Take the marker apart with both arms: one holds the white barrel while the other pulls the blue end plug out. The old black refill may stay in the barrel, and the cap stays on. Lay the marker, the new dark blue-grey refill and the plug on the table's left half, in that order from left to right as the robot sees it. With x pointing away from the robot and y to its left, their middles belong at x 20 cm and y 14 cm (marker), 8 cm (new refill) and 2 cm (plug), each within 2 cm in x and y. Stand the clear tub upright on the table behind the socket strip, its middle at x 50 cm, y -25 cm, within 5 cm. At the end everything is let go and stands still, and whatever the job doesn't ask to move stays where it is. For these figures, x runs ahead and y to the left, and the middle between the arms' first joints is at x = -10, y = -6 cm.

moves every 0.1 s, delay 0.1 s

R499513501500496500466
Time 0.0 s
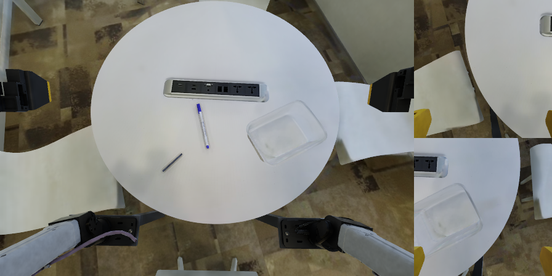C572 R588578293498588548600503499094 L412578297500589546600502497094

R498525502501492500466
R495546503502485500484
R493556502505479500500
R491564500505475500500
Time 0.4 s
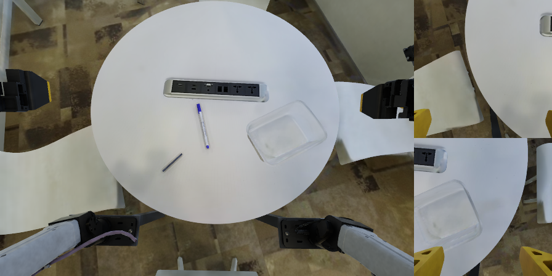C572 R588593295494588547600502509061 L412578297500589546600502497094

R490567500505472501500
R489560501505473501500
R489552501505475501500
R490536502505480501500
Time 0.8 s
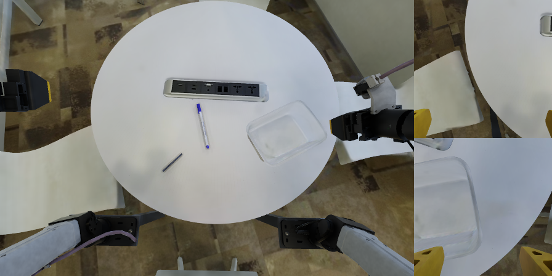C572 R586618295481586547594502535061 L412578297500589546600502497094

R492527502503484501500
R495514502503489501500
R497505502503494501500
R499499502503497501500
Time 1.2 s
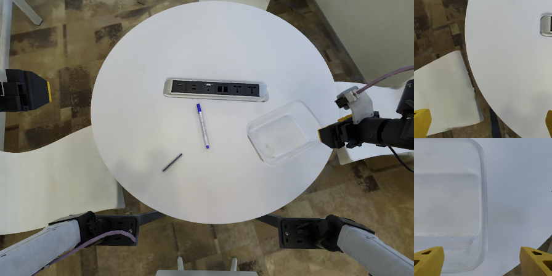C572 R584624295477586545590501544061 L412578297500589546600502497094

R499498502502498502500
R499498502502498502500
R499498502
R499499501
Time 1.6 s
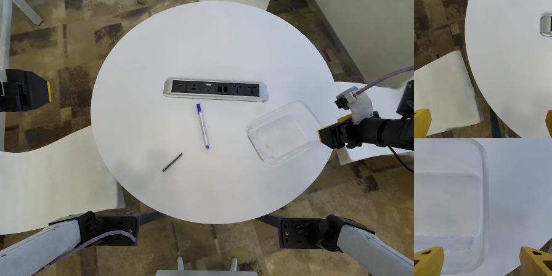C572 R584623295475585546589502545061 L412578297500589546600502497094

hold
hold
hold
hold
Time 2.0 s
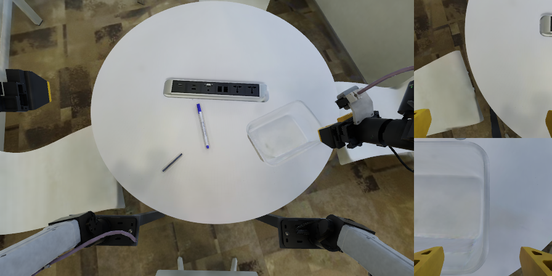C572 R584623296474585546589502546061 L412578297500589546600502497094

R498510508
R495520516
R491531519
R487537518496502500500
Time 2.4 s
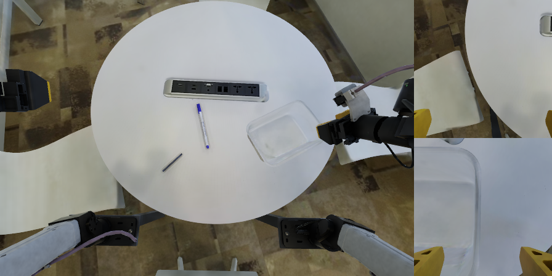C572 R583629302474583549588500547061 L412578297500589546600502497094

R489533513496503500500
R491528509496503500500
R496516504497503499500
R497508501497503499500
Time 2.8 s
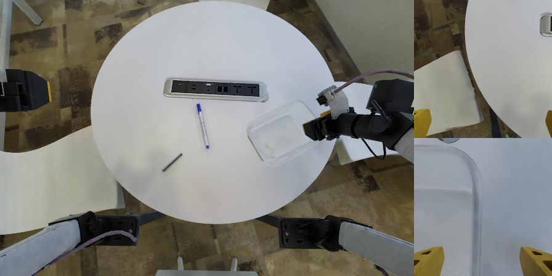C572 R581637305473584547589502546061 L412578297500589546600502497094

R499503499498502498500
R499502500498502498500
R499502500
R499502500
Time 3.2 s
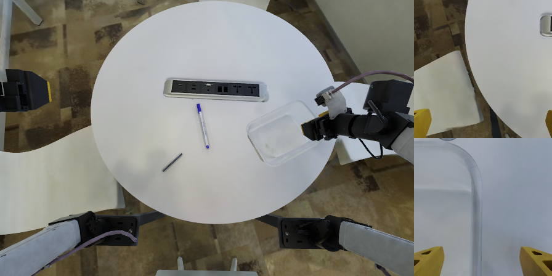C572 R581638305474584547589502546061 L412578297500589546600502497094

hold
hold
hold
hold
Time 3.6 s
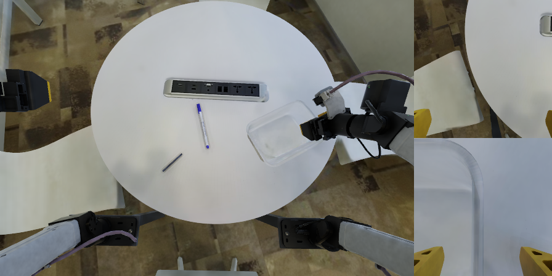C572 R581638305475585546590502544061 L412578297500589546600502497094

hold
hold
R500499500500500500460
R500499500501500500460
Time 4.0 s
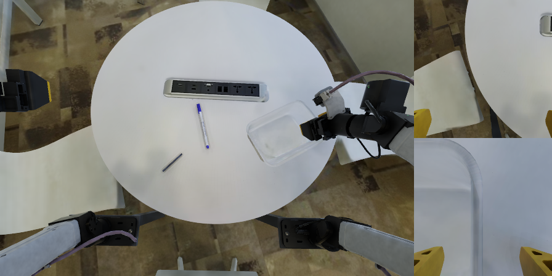C572 R581638305476585546590502544040 L412578297500589546600502497094

R500499501501500500461
R500499500500500500479
R500499500500500500495
hold
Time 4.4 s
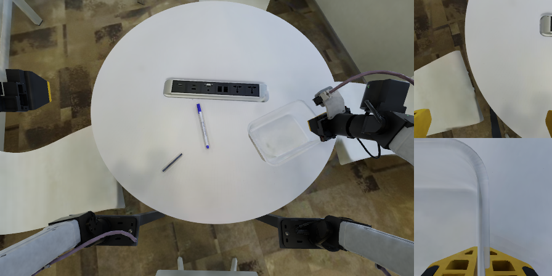C572 R581638305476585546590502544002 L412578297500589546600502497094

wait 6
R500486501
R500473501
R500459510
R500448523506502499499
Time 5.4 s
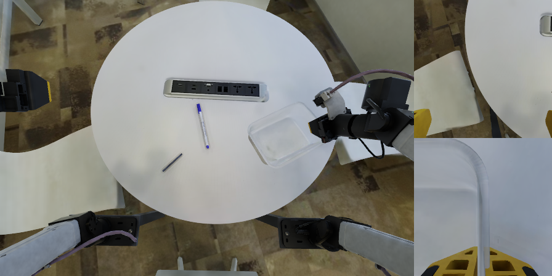C572 R580635303475588540590506544002 L412578297500589546600502497094

R498456545508507499499
R496470558506512499499
R496488570502516500499
R497497576500520500499
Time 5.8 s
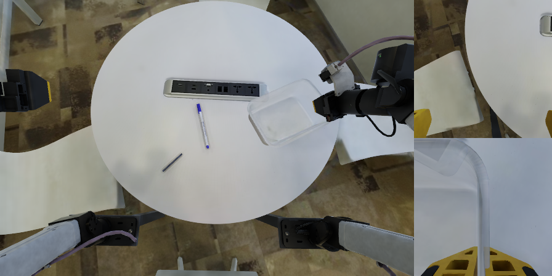C572 R578624319479586547592502539002 L412578297500589546600502497094

R498497581501522500499
R498494582502523500499
R499494582503523500499
R500495580502523500499
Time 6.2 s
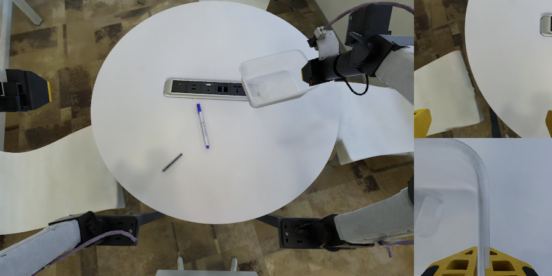C572 R575625350489586550598501519002 L412578297500589546600502497094

R500498571502521500499
R501500564502519500499
R502506547502515500499
R503512535503512499499
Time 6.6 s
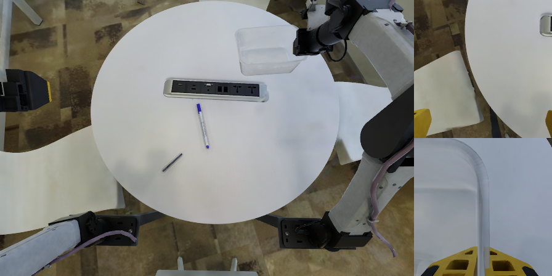C572 R574626369497586551600502504002 L412578297500589546600502497094

R503524519501508499499
R503532511501505499499
R503530507501503500499
R503530500
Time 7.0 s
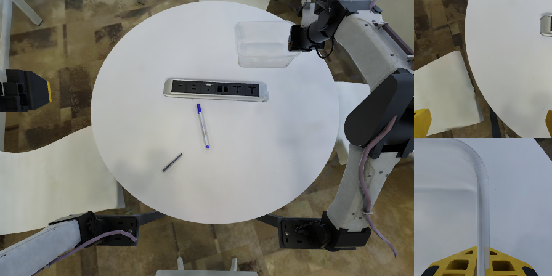C572 R574633373499585553600501499002 L412578297500589546600502497094

R503524498
R503518499
R502513500
R503512500
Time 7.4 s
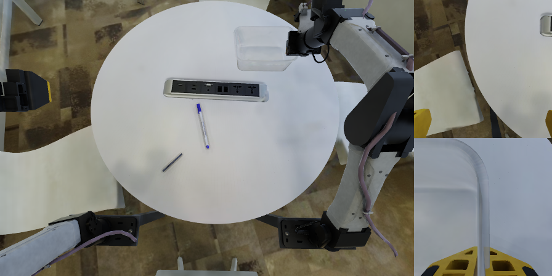C572 R574635372499585553600502499002 L412578297500589546600502497094

R503511500
R503512500
R503511500
R502508500
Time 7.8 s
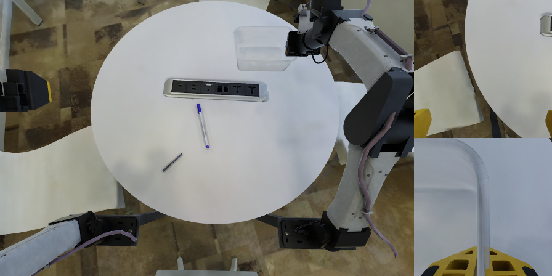C572 R574637372499585552600502499002 L412578297500589546600502497094

R502504500
hold
hold
hold
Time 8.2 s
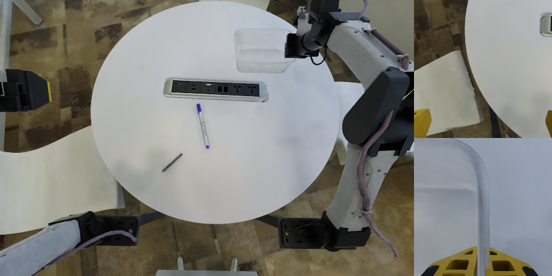C572 R574638372500586552600502498002 L412578297500589546600502497094

hold
R501500500500500499540
R501500500500500499540
R501500500500500499528
R500500500500500500506
hold
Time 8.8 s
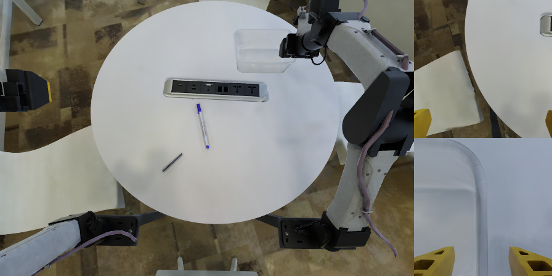C572 R574638372501586552600501498045 L412578297500589546600502497094

hold
hold
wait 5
R500488492 L511508502498499500460
R499476485 L522516505496498499460
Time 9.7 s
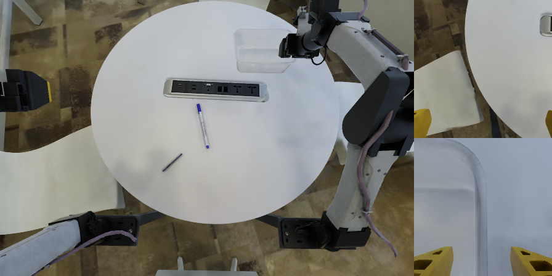C572 R574640371501587550600501498045 L414579298500590544600502496064

R498456473 L539529509493496499475
R497429466505500500500 L550537512491492499493
R489426455509500500500 L556544514489489499500
R481439446510500500500 L556547515488485499500
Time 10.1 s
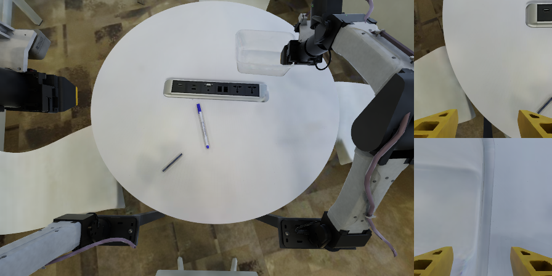C572 R574632360501588548600500498045 L431589300503593536600500492048

R472465435508500500500 L555547516489484499500
R469483429506500500500 L556547516490484499500
R470490425505501500500 L558547515490484500500
R472487426506502500500 L559547514489485500500
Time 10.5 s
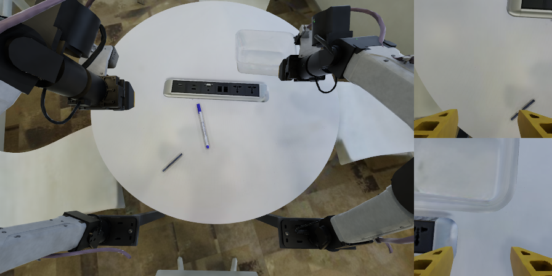C572 R563629333500586550600500501045 L453609305499598519600501502048

R472485428507503501500 L561544517490486499500
R472486430508504501500 L563537522494486497500
R471491432508504501482 L567534522495487496500
R470494433508505501482 L569535520493488496500
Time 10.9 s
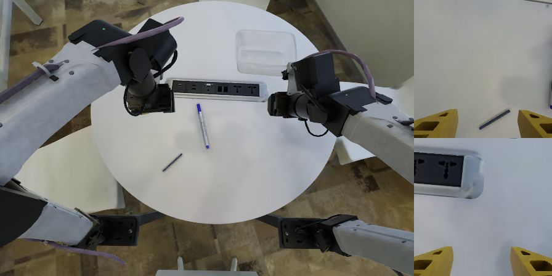C572 R551629307499585553600499504033 L473625310496600507599503511048

R468498435507506501491 L564534517493489496500
R468500437507507501500 L557531514493490496500
R467503439507509502500 L543521510495491496500
R467505441508510502500 L535513509497493496500
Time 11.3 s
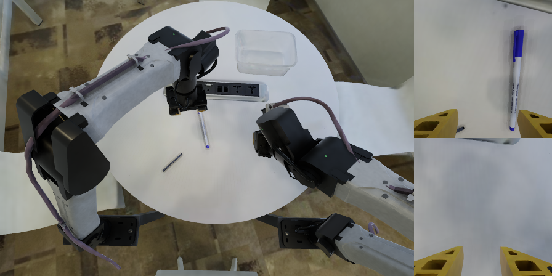C572 R538632286498584554600497508028 L489636314497600499599503517048

R470503449509511503500 L522504506499495497500
R473503457509512504500 L514500504500497497500
R482502471508512504500 L509498502501498498500
R485498481507511505500 L508497502
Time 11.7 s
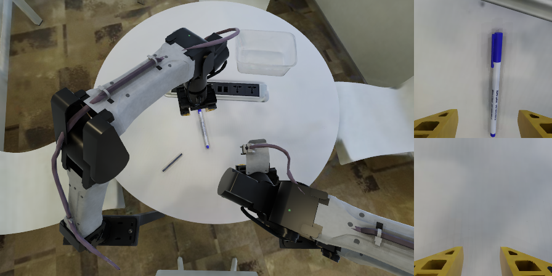C572 R527637267501582557600494506028 L492637315498600497598502520048

R491491494507510506500 L507497502
R492487501506507506500 L507497502
R493485506505505506500 L506499502
R493485505505502504500 L504500501
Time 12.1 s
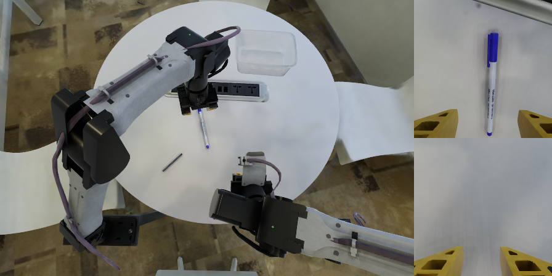C572 R527639265504581559600496499028 L494636315499600498598501521048

R493485505504501503500
R493485505504501503500
R494488504504501503500
R497493502
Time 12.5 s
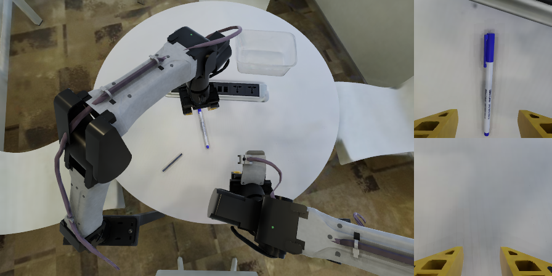C572 R525636266503579561600499498028 L494637315499600498598501521048

R499495501
R499496501
R499497500
hold
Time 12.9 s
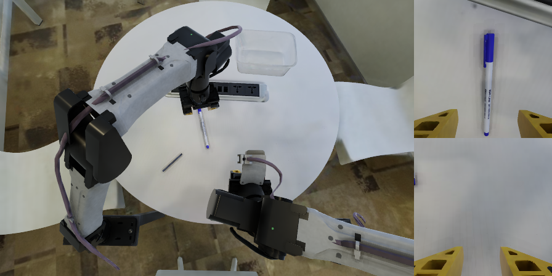C572 R525635266502578562600499497028 L494636315499600498598501521048

hold
hold
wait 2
L499512497
L498523495500501500500
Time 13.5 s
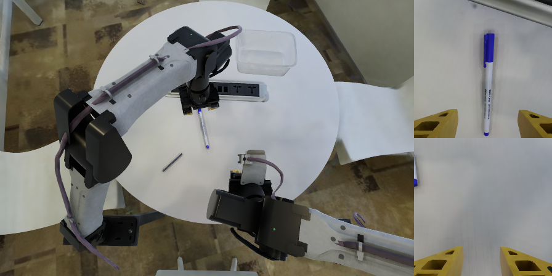C572 R525635266502578562600500497028 L495638316500600499598500521048

L495533491
L492533489497502502500
L494524492
L495519494
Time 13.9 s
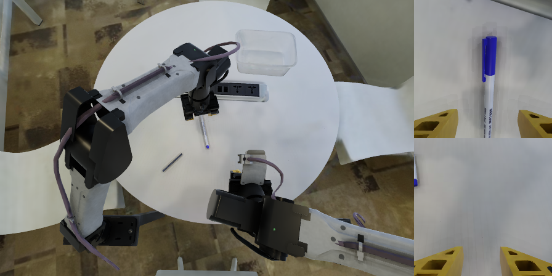C572 R525635266502578562600500497028 L494647314500600498598501520048

L496517496
L496518496
L496516495
L494514493498501502500
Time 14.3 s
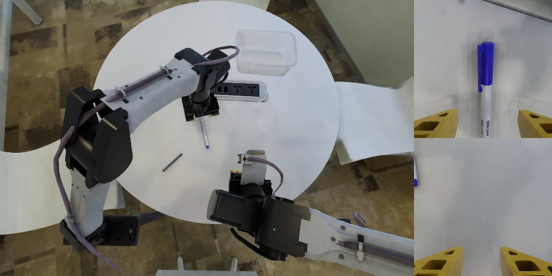C572 R525635266502578562600500497028 L495650315501600499598500520048

L494511493498501502500
L494509493498501502500
L495507494
L495507494
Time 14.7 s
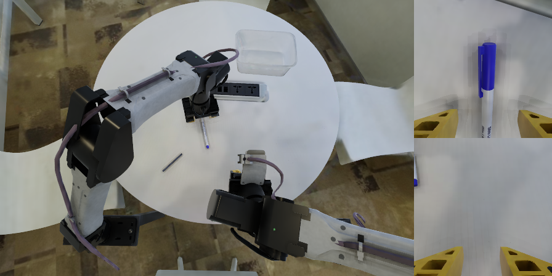C572 R525635266502578562600500497028 L495651315500600498598501520048

L496505496
L498502498
hold
hold
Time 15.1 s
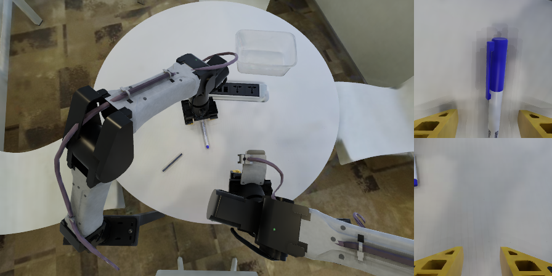C572 R525635266502578562600500497028 L494653313499600497598502520048

L499502500
L499504500
L499504499
L499503499
L499503499
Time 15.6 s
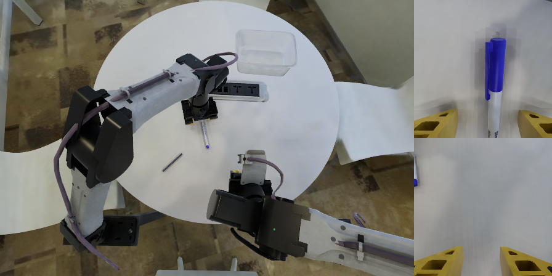C572 R525635266502578562600500497028 L494653314499600497598501519048

L499503499
L499503499
L499503499
L499503499
L499503499
L501501500
L504499500
L504500501500500500460
L504499501500500500460
L503499502500500500474
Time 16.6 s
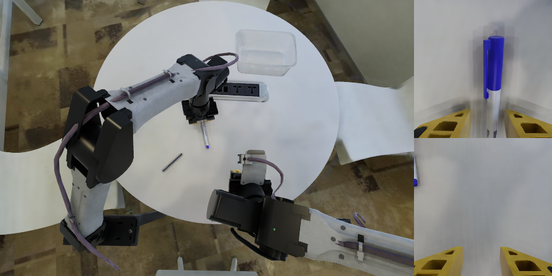C572 R525635266502578562600500497028 L494653313499600497598501519009

L502499503500499500491
L503499504500499500492
L503499504500499500492
L503499504501499499492
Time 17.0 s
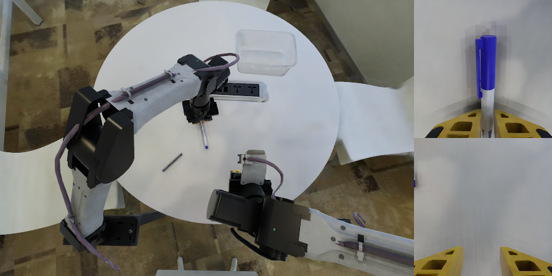C572 R525635266502578562600500497028 L495653313499600497598502519008

L502499503
hold
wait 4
R488502501 L500486501500504500492
R476504502 L500472501500508500492
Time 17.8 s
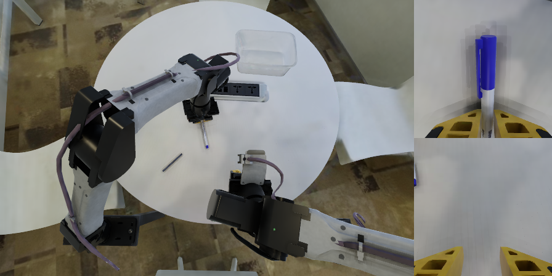C572 R524635266502578562600500498028 L495652313499600497598502519008

R454508503 L490469499501513499492
R440512505 L481474498502517498492
R431514506 L472480493502517498492
R429514507 L467481493502515498492
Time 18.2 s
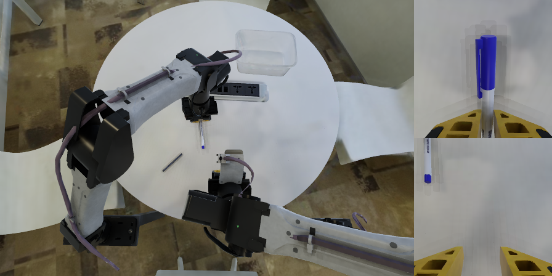C572 R507637267502579561600498499028 L491648311497600494600504506008

R438513509 L475483498503510498492
R450513511 L484487499502506498492
R468514520 L491489500502504498492
R479514528 L492489499502503498492
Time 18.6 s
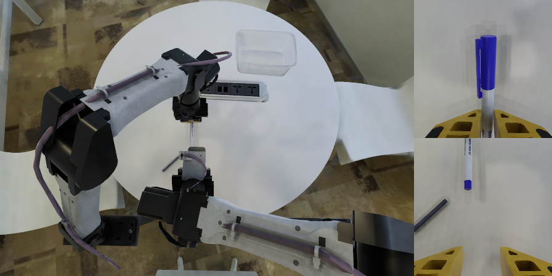C572 R487640270500579562600502498028 L487647311497600495600503499008

R492514530500500497500 L493488500502502498492
R498513532500500497500 L493487500
R501511522500499496500 L495488501
R500510512499499496500 L497492501
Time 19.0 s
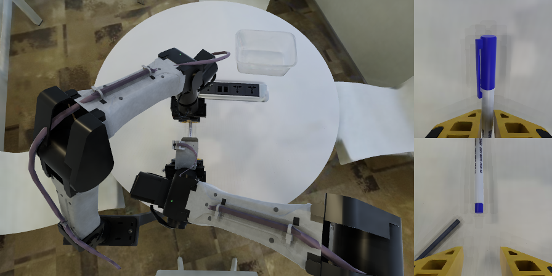C572 R486641278501578562600501497028 L486644311499600497600501498008

R498510507499499497500 L498498499
R499509506 L499502499
R500510506 L499502499
R501510506
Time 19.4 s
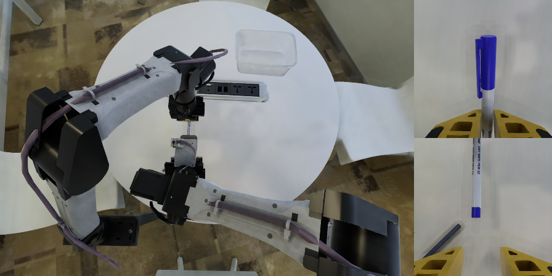C572 R485642278501579562600500498028 L485644311499600497600501497008

R501509505
R500504504
R499501502
hold
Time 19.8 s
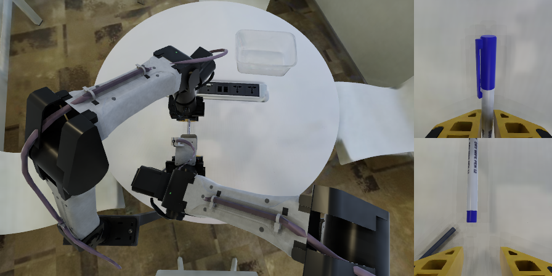C572 R485644279503579561600498498028 L485644311499600497600501497008

hold
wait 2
R498500506
R496500512
R496500515
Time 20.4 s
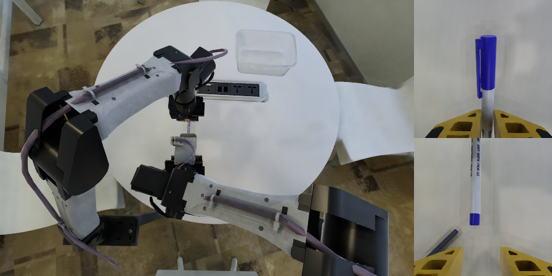C572 R484643281502579561600499498028 L485644311499600497600501497008

R497500513
R498500509
R498501506
R499501503
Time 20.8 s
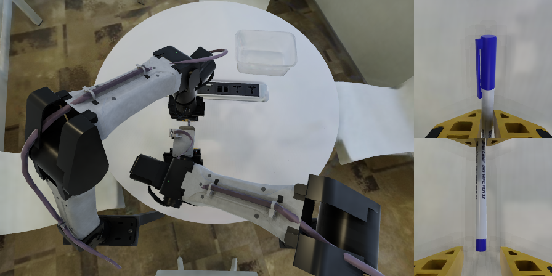C572 R484643285502579562600499497028 L485644311499600497600501497008

hold
hold
hold
R500500500500500500472
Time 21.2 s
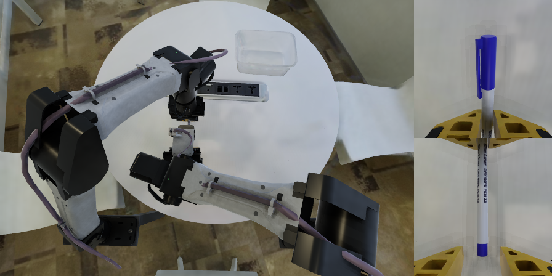C572 R484644285502579561600499498028 L485644311499600497600501497008

R500500500500500500472
R500500500500500500492
R500500500500500500494
R500500500500500500494
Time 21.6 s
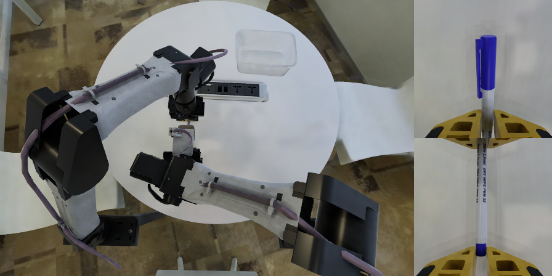C572 R484644285502579561600499498006 L485644311499600497600501497008

R500500500500500500494
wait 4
R500500494 L501500502
R500500487 L501500504
R500500481 L501500506
R501500477 L501500508
R501500472 L501500511
R501500468 L502500514
R501501464 L503500518
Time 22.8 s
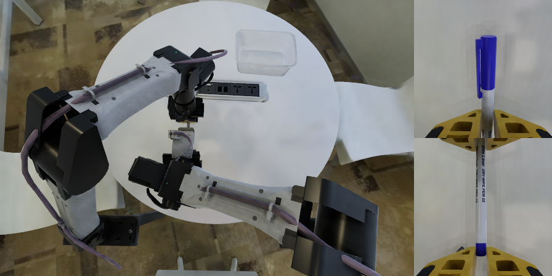C572 R483643283503577563600499496006 L485644309499600493600501496008

R501502461 L503499523504499500493
R501503458497498501494 L502498528506499500493
R500504455496497501494 L501497532508498501493
R500505452494497501495 L500497536510498501493
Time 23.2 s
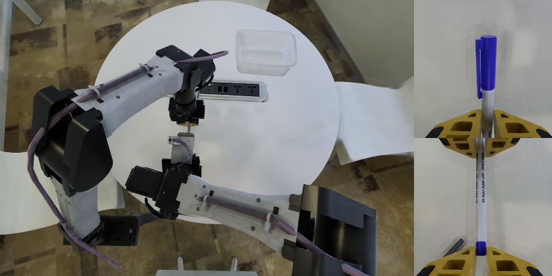C572 R484642281505574567600499494006 L485644306500599486600500495008

R500506448493496501494 L499497539512497501493
R499507451492495501494 L498496541514497502493
R498507453491495502494 L496495543515496503493
R499505465491496502494 L495496532510496503492
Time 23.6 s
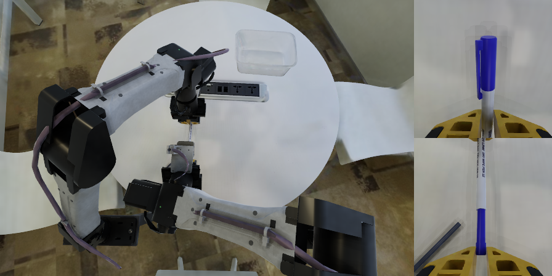C572 R482644271504576565600497498006 L486643313502600493600498496008

R505500484495500502494 L498501515504498503493
R508497493 L500505508502499503493
R509496495 L501505507502499503493
R507495496 L500505505
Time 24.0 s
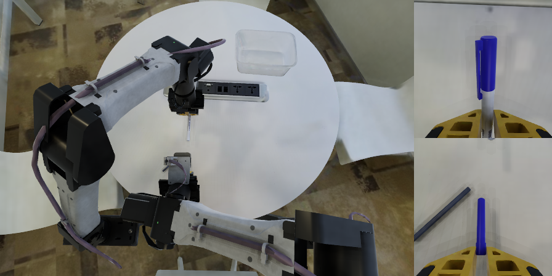C572 R482645267502579561600499498006 L485643316500600496600500497008

R504494498 L501503503
R502496499
hold
hold
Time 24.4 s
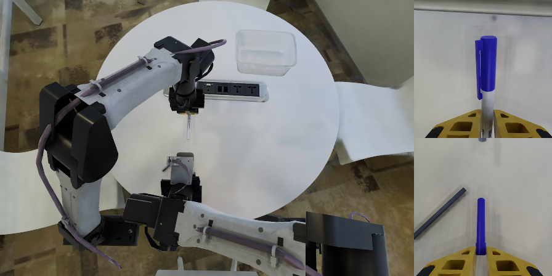C572 R483643267502579561600500497006 L485644317499600497600501498008

hold
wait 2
R498500512502499499494 L486501495
R497501524504500499494 L473502492
R495501541506499499494 L454502483
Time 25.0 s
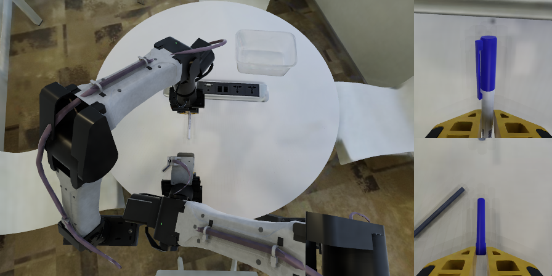C572 R483643269501578562600501497006 L481647315498600496600502499008

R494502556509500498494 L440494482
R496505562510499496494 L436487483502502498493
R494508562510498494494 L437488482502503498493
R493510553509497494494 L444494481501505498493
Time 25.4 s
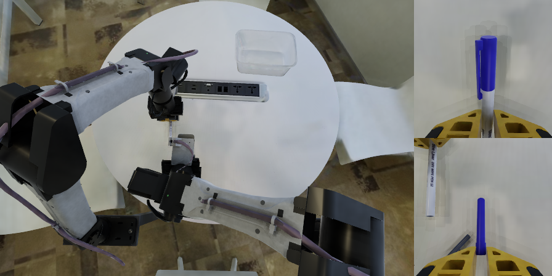C572 R482643287500573568600504496006 L462647311498600496600502502008

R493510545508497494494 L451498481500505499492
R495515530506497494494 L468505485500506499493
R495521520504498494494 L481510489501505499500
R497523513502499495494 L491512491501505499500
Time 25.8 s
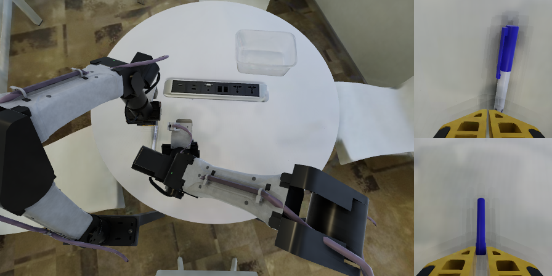C572 R481646294500570571600502498006 L452649309499600497600501500000

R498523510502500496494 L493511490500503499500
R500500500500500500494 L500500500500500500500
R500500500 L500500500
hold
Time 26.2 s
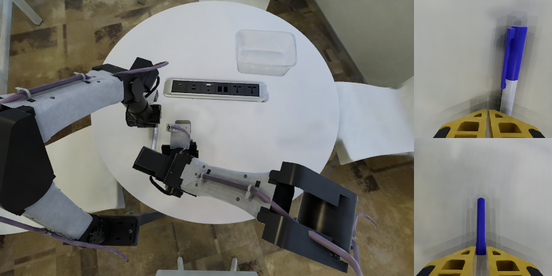C572 R481649294501571571600500499006 L452651309499600498600501499000

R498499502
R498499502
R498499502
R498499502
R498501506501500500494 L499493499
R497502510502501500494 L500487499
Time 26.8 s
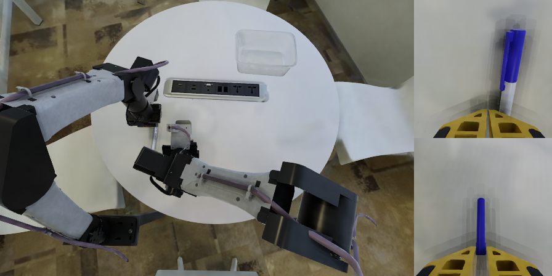C572 R481649294501571571600500499006 L452652309499600497600501499000

R497505511 L501482502
R496507512503501499494 L503478505503501499500
R497510512503501499494 L506477506504502498540
R498512510502500498494 L508477507503503498540
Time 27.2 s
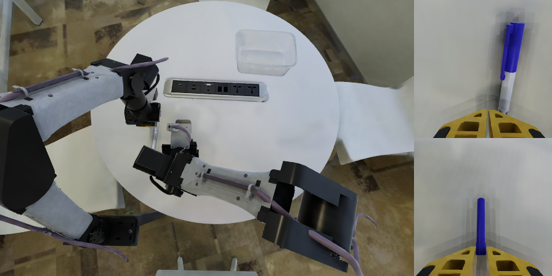C572 R480648295500570572600502498006 L452648309498600495600502499016

R499513509502500497494 L509477508504504498531
R501512508501500496494 L511478509504505497509
R501512508501501496494 L509484505503505498500
R501511508501501497494 L508488502502504498500
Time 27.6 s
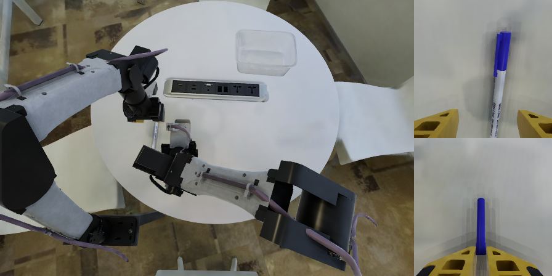C572 R479649295499570572600503499006 L453644311499600496600501499047

R501511508501501497494 L506492500502504498500
R501510508501501497494 L505493500502504498500
R500508506 L505493500502504498500
R498502504 L505493499501504499500
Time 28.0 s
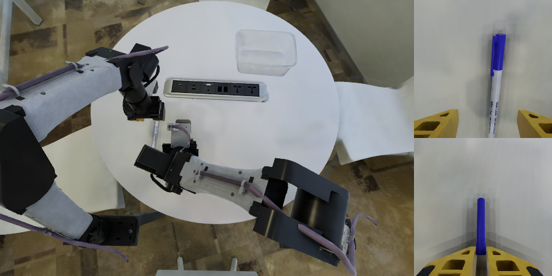C572 R480652297502570572600500498006 L454643311499600496600501498047

R497499503 L505493499501503499500
R498499502 L504494501502502498500
L502494502
L501495501
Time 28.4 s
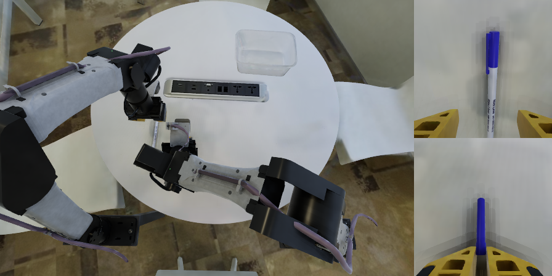C572 R480651297502569572600500498006 L455642311499600497600501495047

L500497500
hold
hold
hold
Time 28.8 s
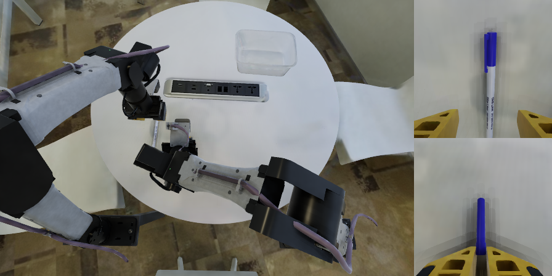C572 R480651297502569572600500498006 L455642311500600498600500495047

R500500499500500500532 L499512497500501500500
R500500499500500500532 L498523495500503500500
R500500500500500500521 L497530492498503501500
L496532488495502502500
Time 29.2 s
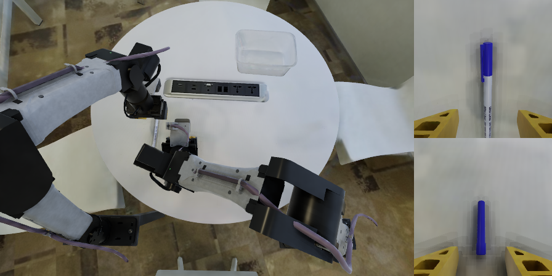C572 R480651297502569572600500498037 L455645312501600501600499493047

L497530492496501502500
L497532492495500502500
L496530489493500503500
L495527487492500503500
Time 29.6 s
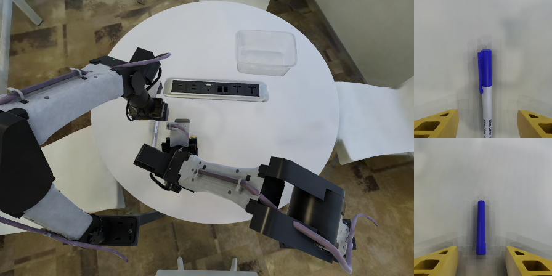C572 R480651297502569572600500498037 L456648314502600503600498492047

L496523487493500503500
L496521488494500503500
L495521488494500503500
L496521488494500503500
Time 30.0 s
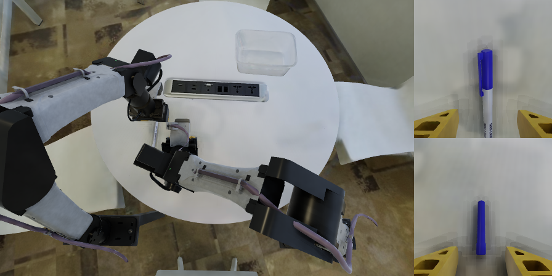C572 R480651297502569572600500498037 L455649313502600502600499492047

L496518490494500503500
L498511495497500502500
L499504498
L500502498
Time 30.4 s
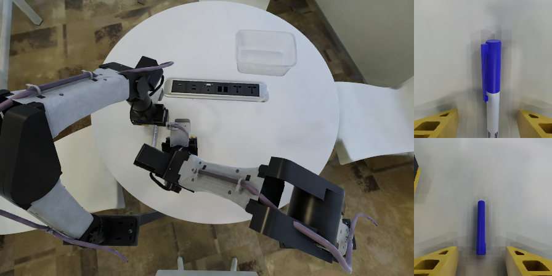C572 R480651297502569572600500498037 L455653311500600498600500492047

L500502498
L501501499
L502499499
L502499499499500500460
L501499500499500500460
L500499500500500500474
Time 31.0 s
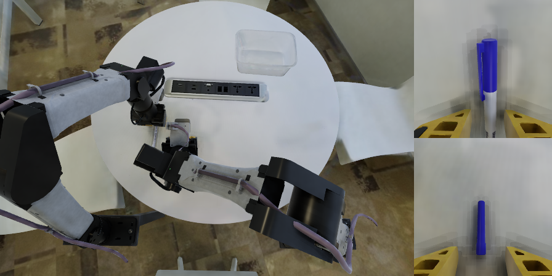C572 R480651297502569572600500498037 L455653311499600498600500492008

L500499501500500500492
L500499500500500500492
L500499500500500500492
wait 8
R498490501 L500493501
R496481503 L499487500
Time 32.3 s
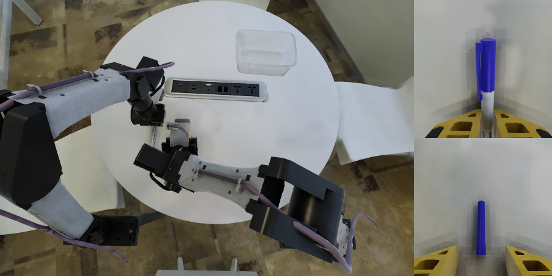C572 R479650298502569572600500498037 L455653310499600497600501492008

R497465503 L494484499501498500492
R499452502 L490483499502496499492
R512449499 L488485499503495499492
R522445497502500505500 L486488498504494498492
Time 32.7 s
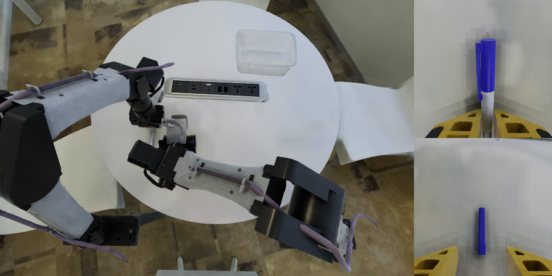C572 R480644298505570571600495498037 L454651309498600495600501492008

R547451491502500505500 L486494498503495499492
R570467484 L488498499502495499492
R582479480 L493500502503496499492
R583483479 L494501503503497499492
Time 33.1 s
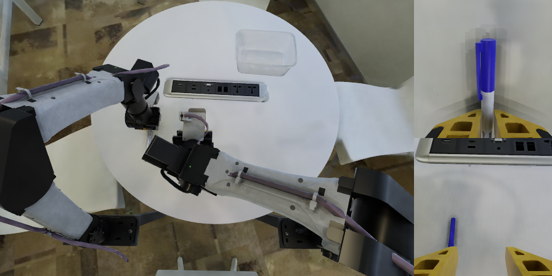C572 R498632295503568573600499496037 L451652307498600495600501494008

R575484480 L495499503503497499492
R567487481499497501500 L494499501502497499492
R549492484498496501500 L494499500502497499492
R537497485497496500500 L494498500501497499492
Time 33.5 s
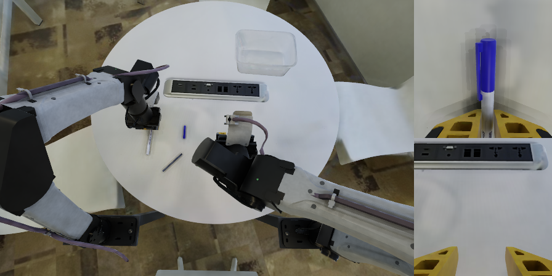C572 R522625290503567574600501495037 L452652307499600496600501494008

R520502489497496499500 L494498500501497500492
R511505490497497499500 L494498500501497500492
R507507491497497499500 L494498500501497500492
R506507491497498500500 L495498500
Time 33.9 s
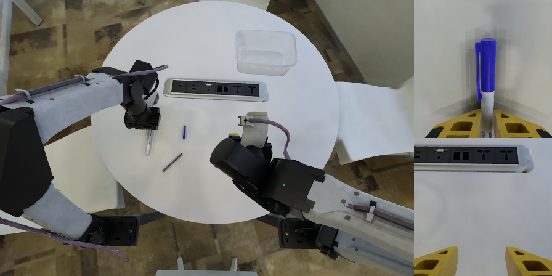C572 R524624290503567575600500496037 L451653307500600497600500495008

R506507492497498500500 L498498500
R505505492497498500500
R504503494498498500500
R502502496 L501498501
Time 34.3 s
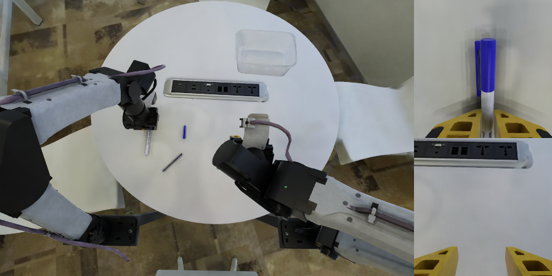C572 R526625288501568573600500498037 L450652307500600497600500497008

R502502497 L501498501
R501502498 L501498501
L500498501
L500499501
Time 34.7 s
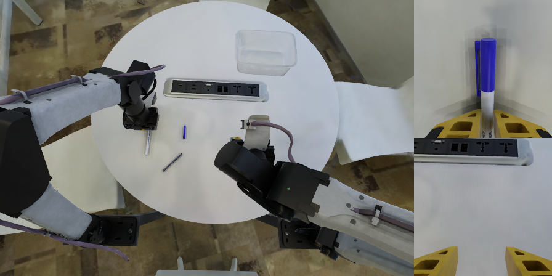C572 R526626288501569573600500498037 L450652307500600497600500497008

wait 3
L500499501500501500530
L500499501500501500530
L500500501500501500520
hold
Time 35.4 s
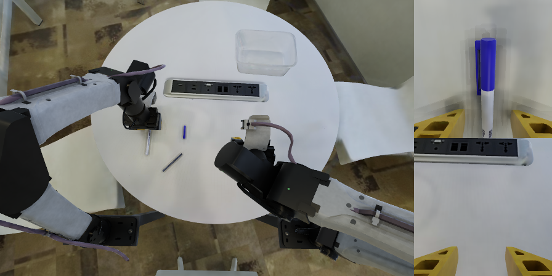C572 R526626288501569573600500498037 L450652307500600497600500497037

hold
hold
hold
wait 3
L501490504
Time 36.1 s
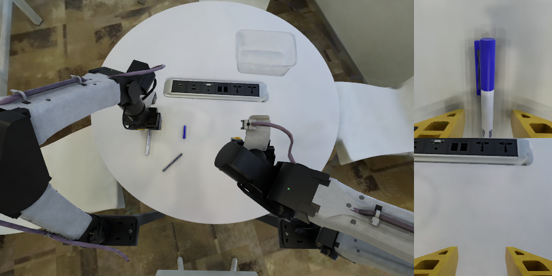C572 R526626288501569573600500498037 L450652307500600497600500497037

L502480507
L504466509
L505456511504499499500
L508461502508505497511
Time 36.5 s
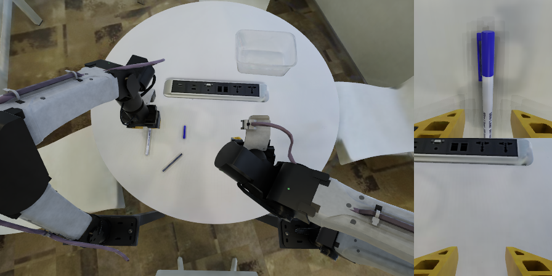C572 R526626288501569573600500498037 L450645306498600493600501497037

L511469495512510495511
L518484471517521492505
L525500448520531491500
L530507432521538491500
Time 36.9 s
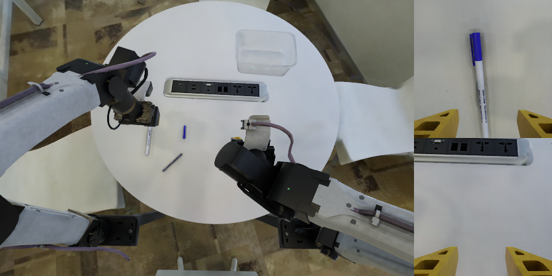C572 R526626288501569573600500498037 L455637299510598519597495476047

L531508429522541491500
L528508434520539492500
L525509440518536494500
L519510455513528496500
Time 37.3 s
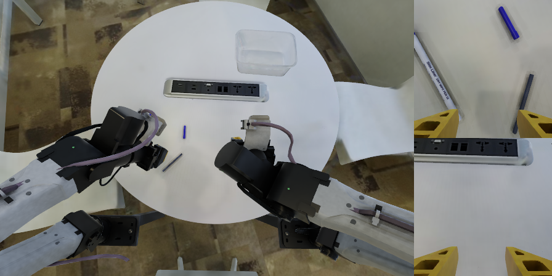C572 R526626288501569573600500498037 L463637280531588537579497439047

L514510465509521498500
L507510479504512500500
L503509488500507501500
L502508494499503501500
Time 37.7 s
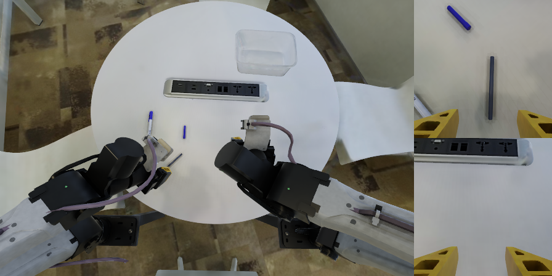C572 R526626288501569573600500498037 L466638274538584538571500429047

L502507495498503501500
L501508495498502501500
L501508494498502501500
L501508495
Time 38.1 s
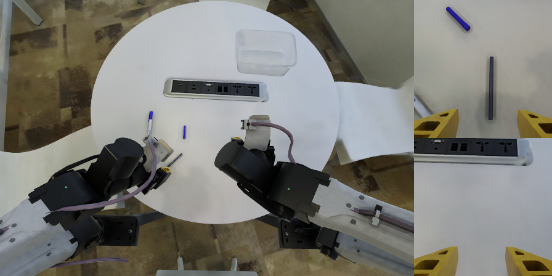C572 R526626288501569573600500498037 L466639274538585538570500429047

L501505496
L501503498
hold
hold
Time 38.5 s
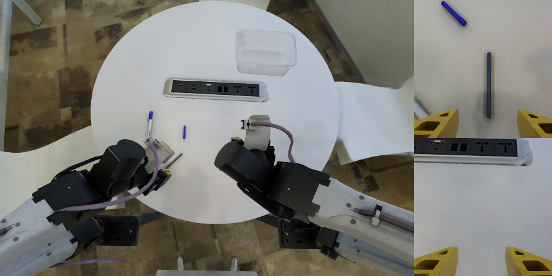C572 R526626288501568573600500498037 L466640273538585537570500428047

hold
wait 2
L504509503
L508518507500501500500
L506526506
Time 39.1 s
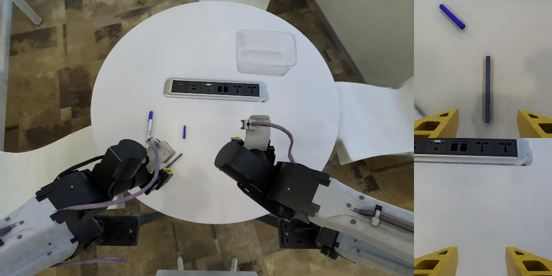C572 R526626288501568573600500498037 L468642275539584538569500428047

L502530502
L500524501
L499519500
L500514501
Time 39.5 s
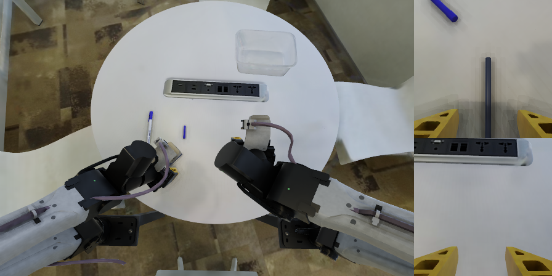C572 R526626288501568573600500498037 L469650276539585536569500427047

L500512501
L499508500
L499505499
L497504498
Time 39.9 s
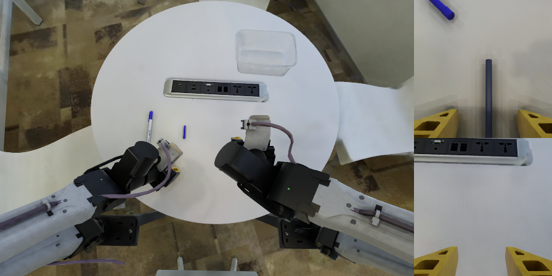C572 R526626288501568573600500498037 L470652277539584537569500427047

L497504498
L497504498
L497504498
L497504498
L497504498
L498502498
L499500498
L499500498499500501460
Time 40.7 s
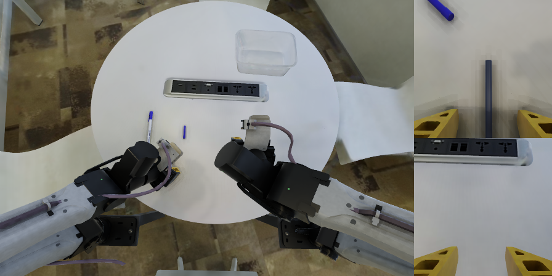C572 R526626288501568573600500498037 L470652277539584537568500427047

L499500499499500501460
L500500498499500501475
L500500499499500501494
hold
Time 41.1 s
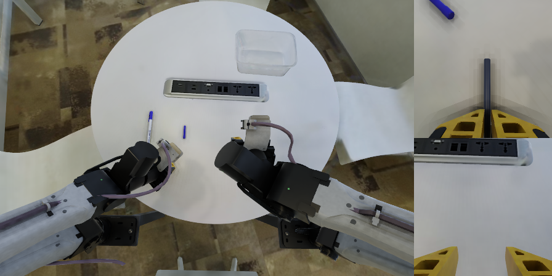C572 R526626288501568573600500498037 L470652277539584537568501427004

hold
hold
hold
hold
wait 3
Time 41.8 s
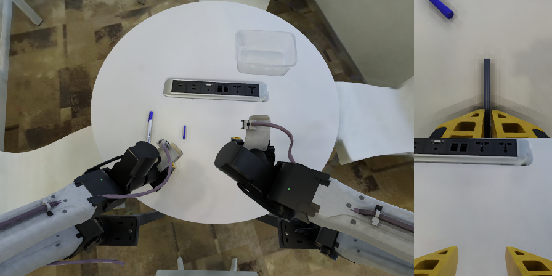C572 R526626288501568573600500498037 L470652277539585537568501427004

hold
hold
hold
L502485502
L503472503
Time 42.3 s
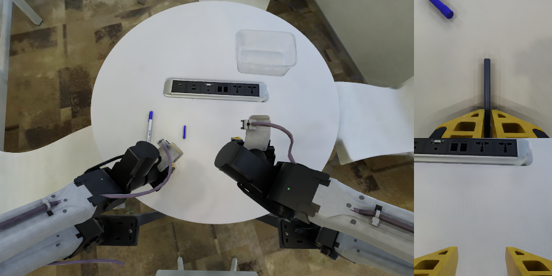C572 R526626288501568573600500498037 L469652276537586535568500427004

L504463511502496498496
L508457523505492495496
L508460536508482493496
L503468542508472493496
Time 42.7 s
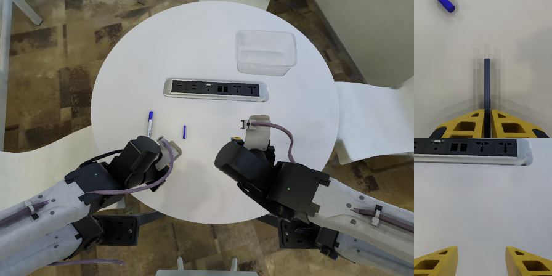C572 R526626288501568573600500498037 L469645277533589532570499429004

L494480547507463496496
L489486551505458497496
L486487554506455497496
L485485556507453497496
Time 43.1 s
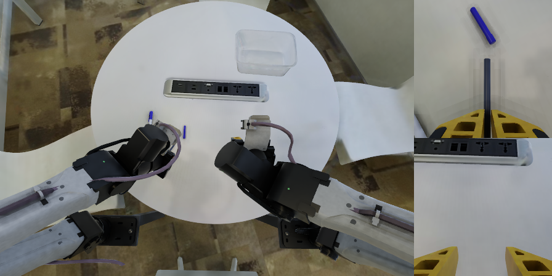C572 R526626288501568573600500498037 L469644287520589541590501456004

L486489549508458497496
L487493542509463497496
L489504532508474496496
L491513527508482496496
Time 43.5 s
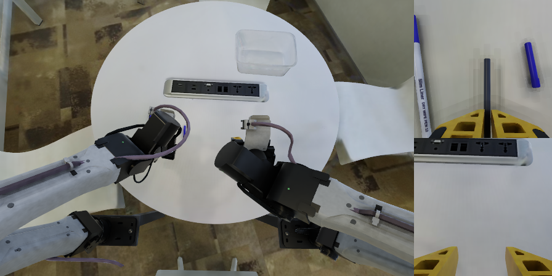C572 R526626288501568573600500498037 L466647296503589546599503487004

L492513520507489497496
L489515511505492499496
L487510506503494501496
L488504505503494501496
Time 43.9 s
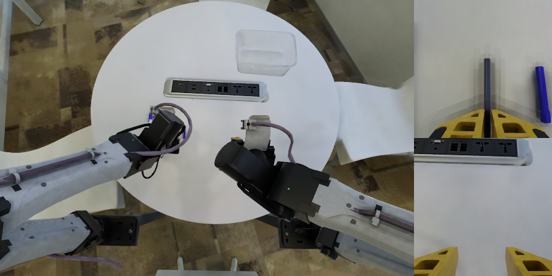C572 R526626288501568573600500498037 L467652300504587550600501492004

L489499506503494500496
L489499506503495500496
L489499506503495500496
L489499506503495500496
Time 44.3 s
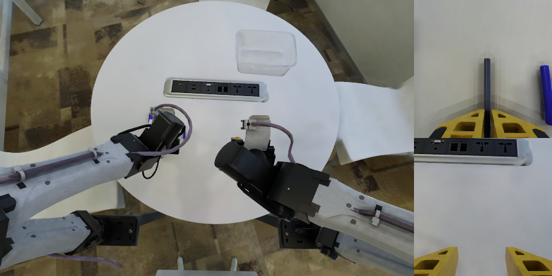C572 R526626288501568573600500498037 L467652300503586550600500493004

L491499505503496500496
L494499503502497500496
L497498501
L498498501
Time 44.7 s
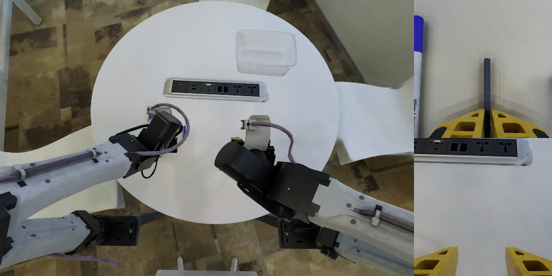C572 R526626288501568573600500498037 L465652301501585552600501496004

L500498501
hold
L501498500
hold
L501498500
L501498500
L501498500
L501498500
L501498500
hold
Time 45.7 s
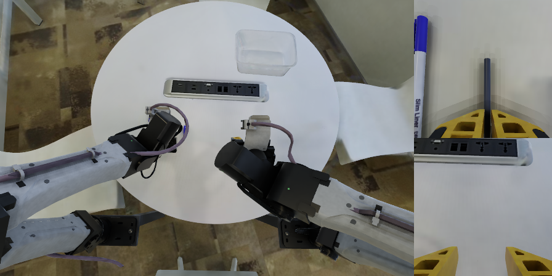C572 R526626288501568573600500498037 L465652301501585552600501497004

hold
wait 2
L501500500500500500534
L501500500500500500534
L501500500500500500521
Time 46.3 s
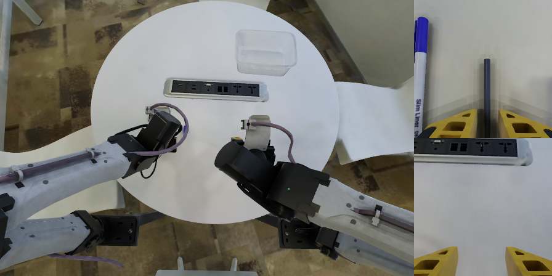C572 R526626288501568573600500498037 L465652301501585552600501497037

hold
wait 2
L501488501
L502476502
L505456508
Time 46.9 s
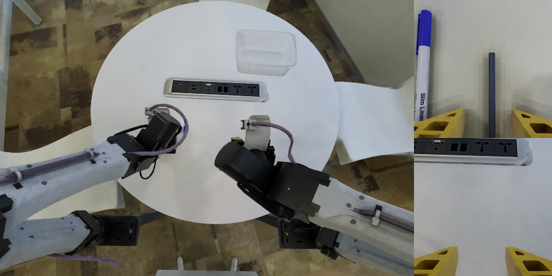C572 R526626288501568573600500498037 L462650298497588548600505497037

L509440516505501496500
L496442517506501495500
L481451515505501496500
L459463509503502498500
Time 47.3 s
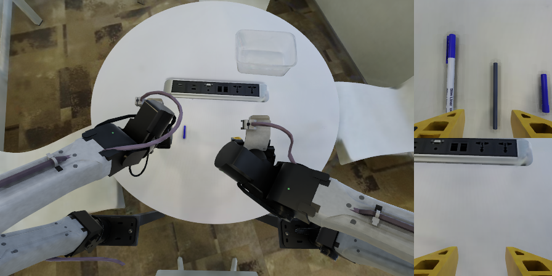C572 R526626288501568573600500498037 L457635301498586551600502501037

L448467507502504499500
L441469504502505499500
L439476498500507501500
L448484496498510501500
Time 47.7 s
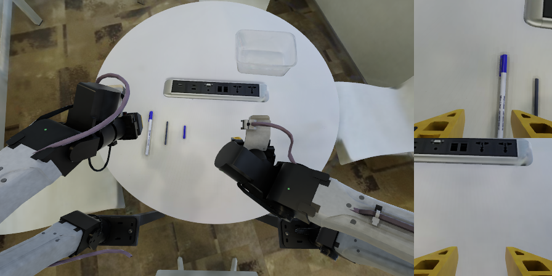C572 R526626288501568573600500498037 L437624303497584554600499507037

L456487496498511501500
L472490499499512500500
L483488503501511500500
L496488505502510499500
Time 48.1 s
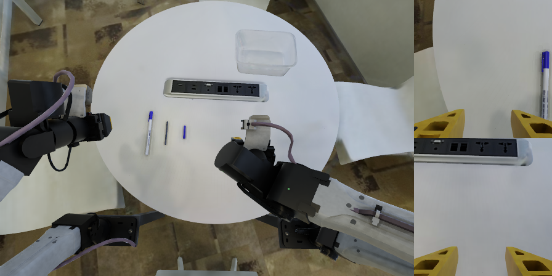C572 R526626288501568573600500498037 L422623300497587550600501504037

L501488507503508499500
L504487509504507499500
L503486509504505499500
L503486509504504499500
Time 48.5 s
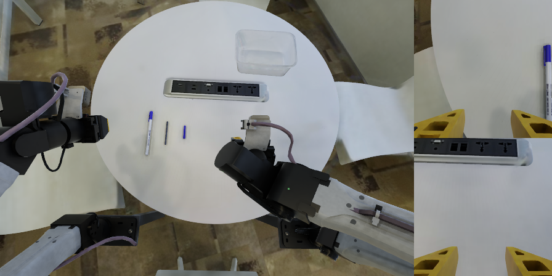C572 R526626288501568573600500498037 L422623299500587549600500500037

L502487509504503499500
L502490507503502500500
L501495504
L500498502
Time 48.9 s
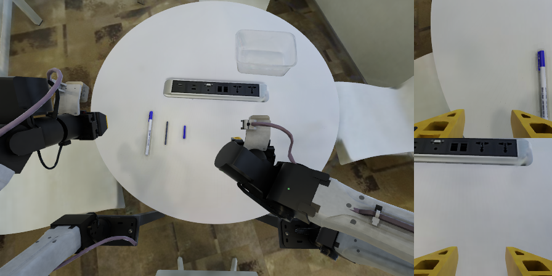C572 R526626288501568573600500498037 L423620301501585552600500498037

hold
hold
hold
hold
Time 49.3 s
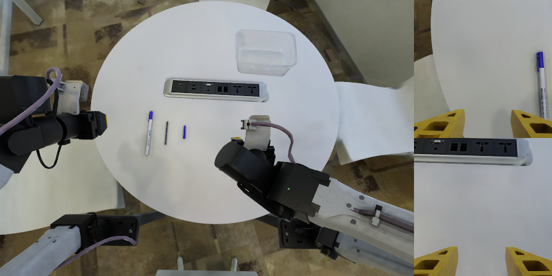C572 R526626288501568573600500498037 L423620301502585552600500497037

hold
hold
hold
hold
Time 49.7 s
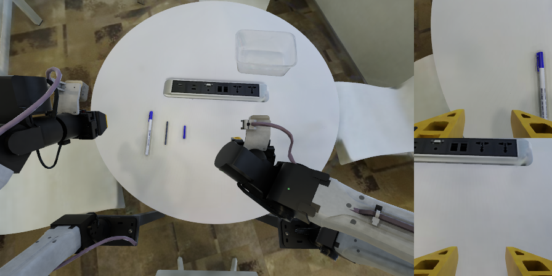C572 R526626288501568573600500498037 L423620301502585552600500497037

hold
hold
hold
hold
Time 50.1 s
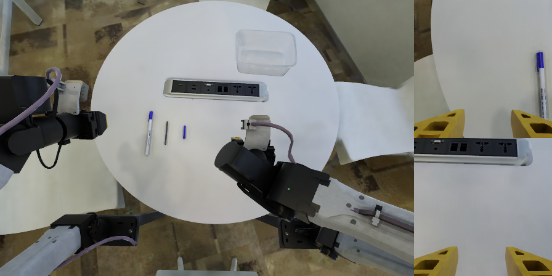C572 R526626288501568573600500498037 L423620302502585552600500497037

hold
hold
hold
hold
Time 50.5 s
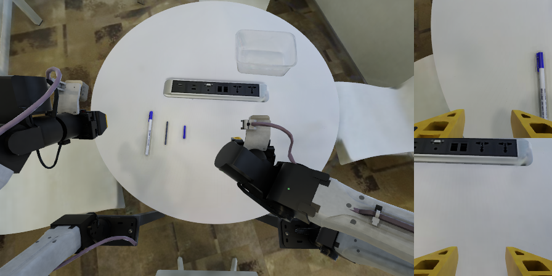C572 R526626288501568573600500498037 L423620302502585552600500497037

done
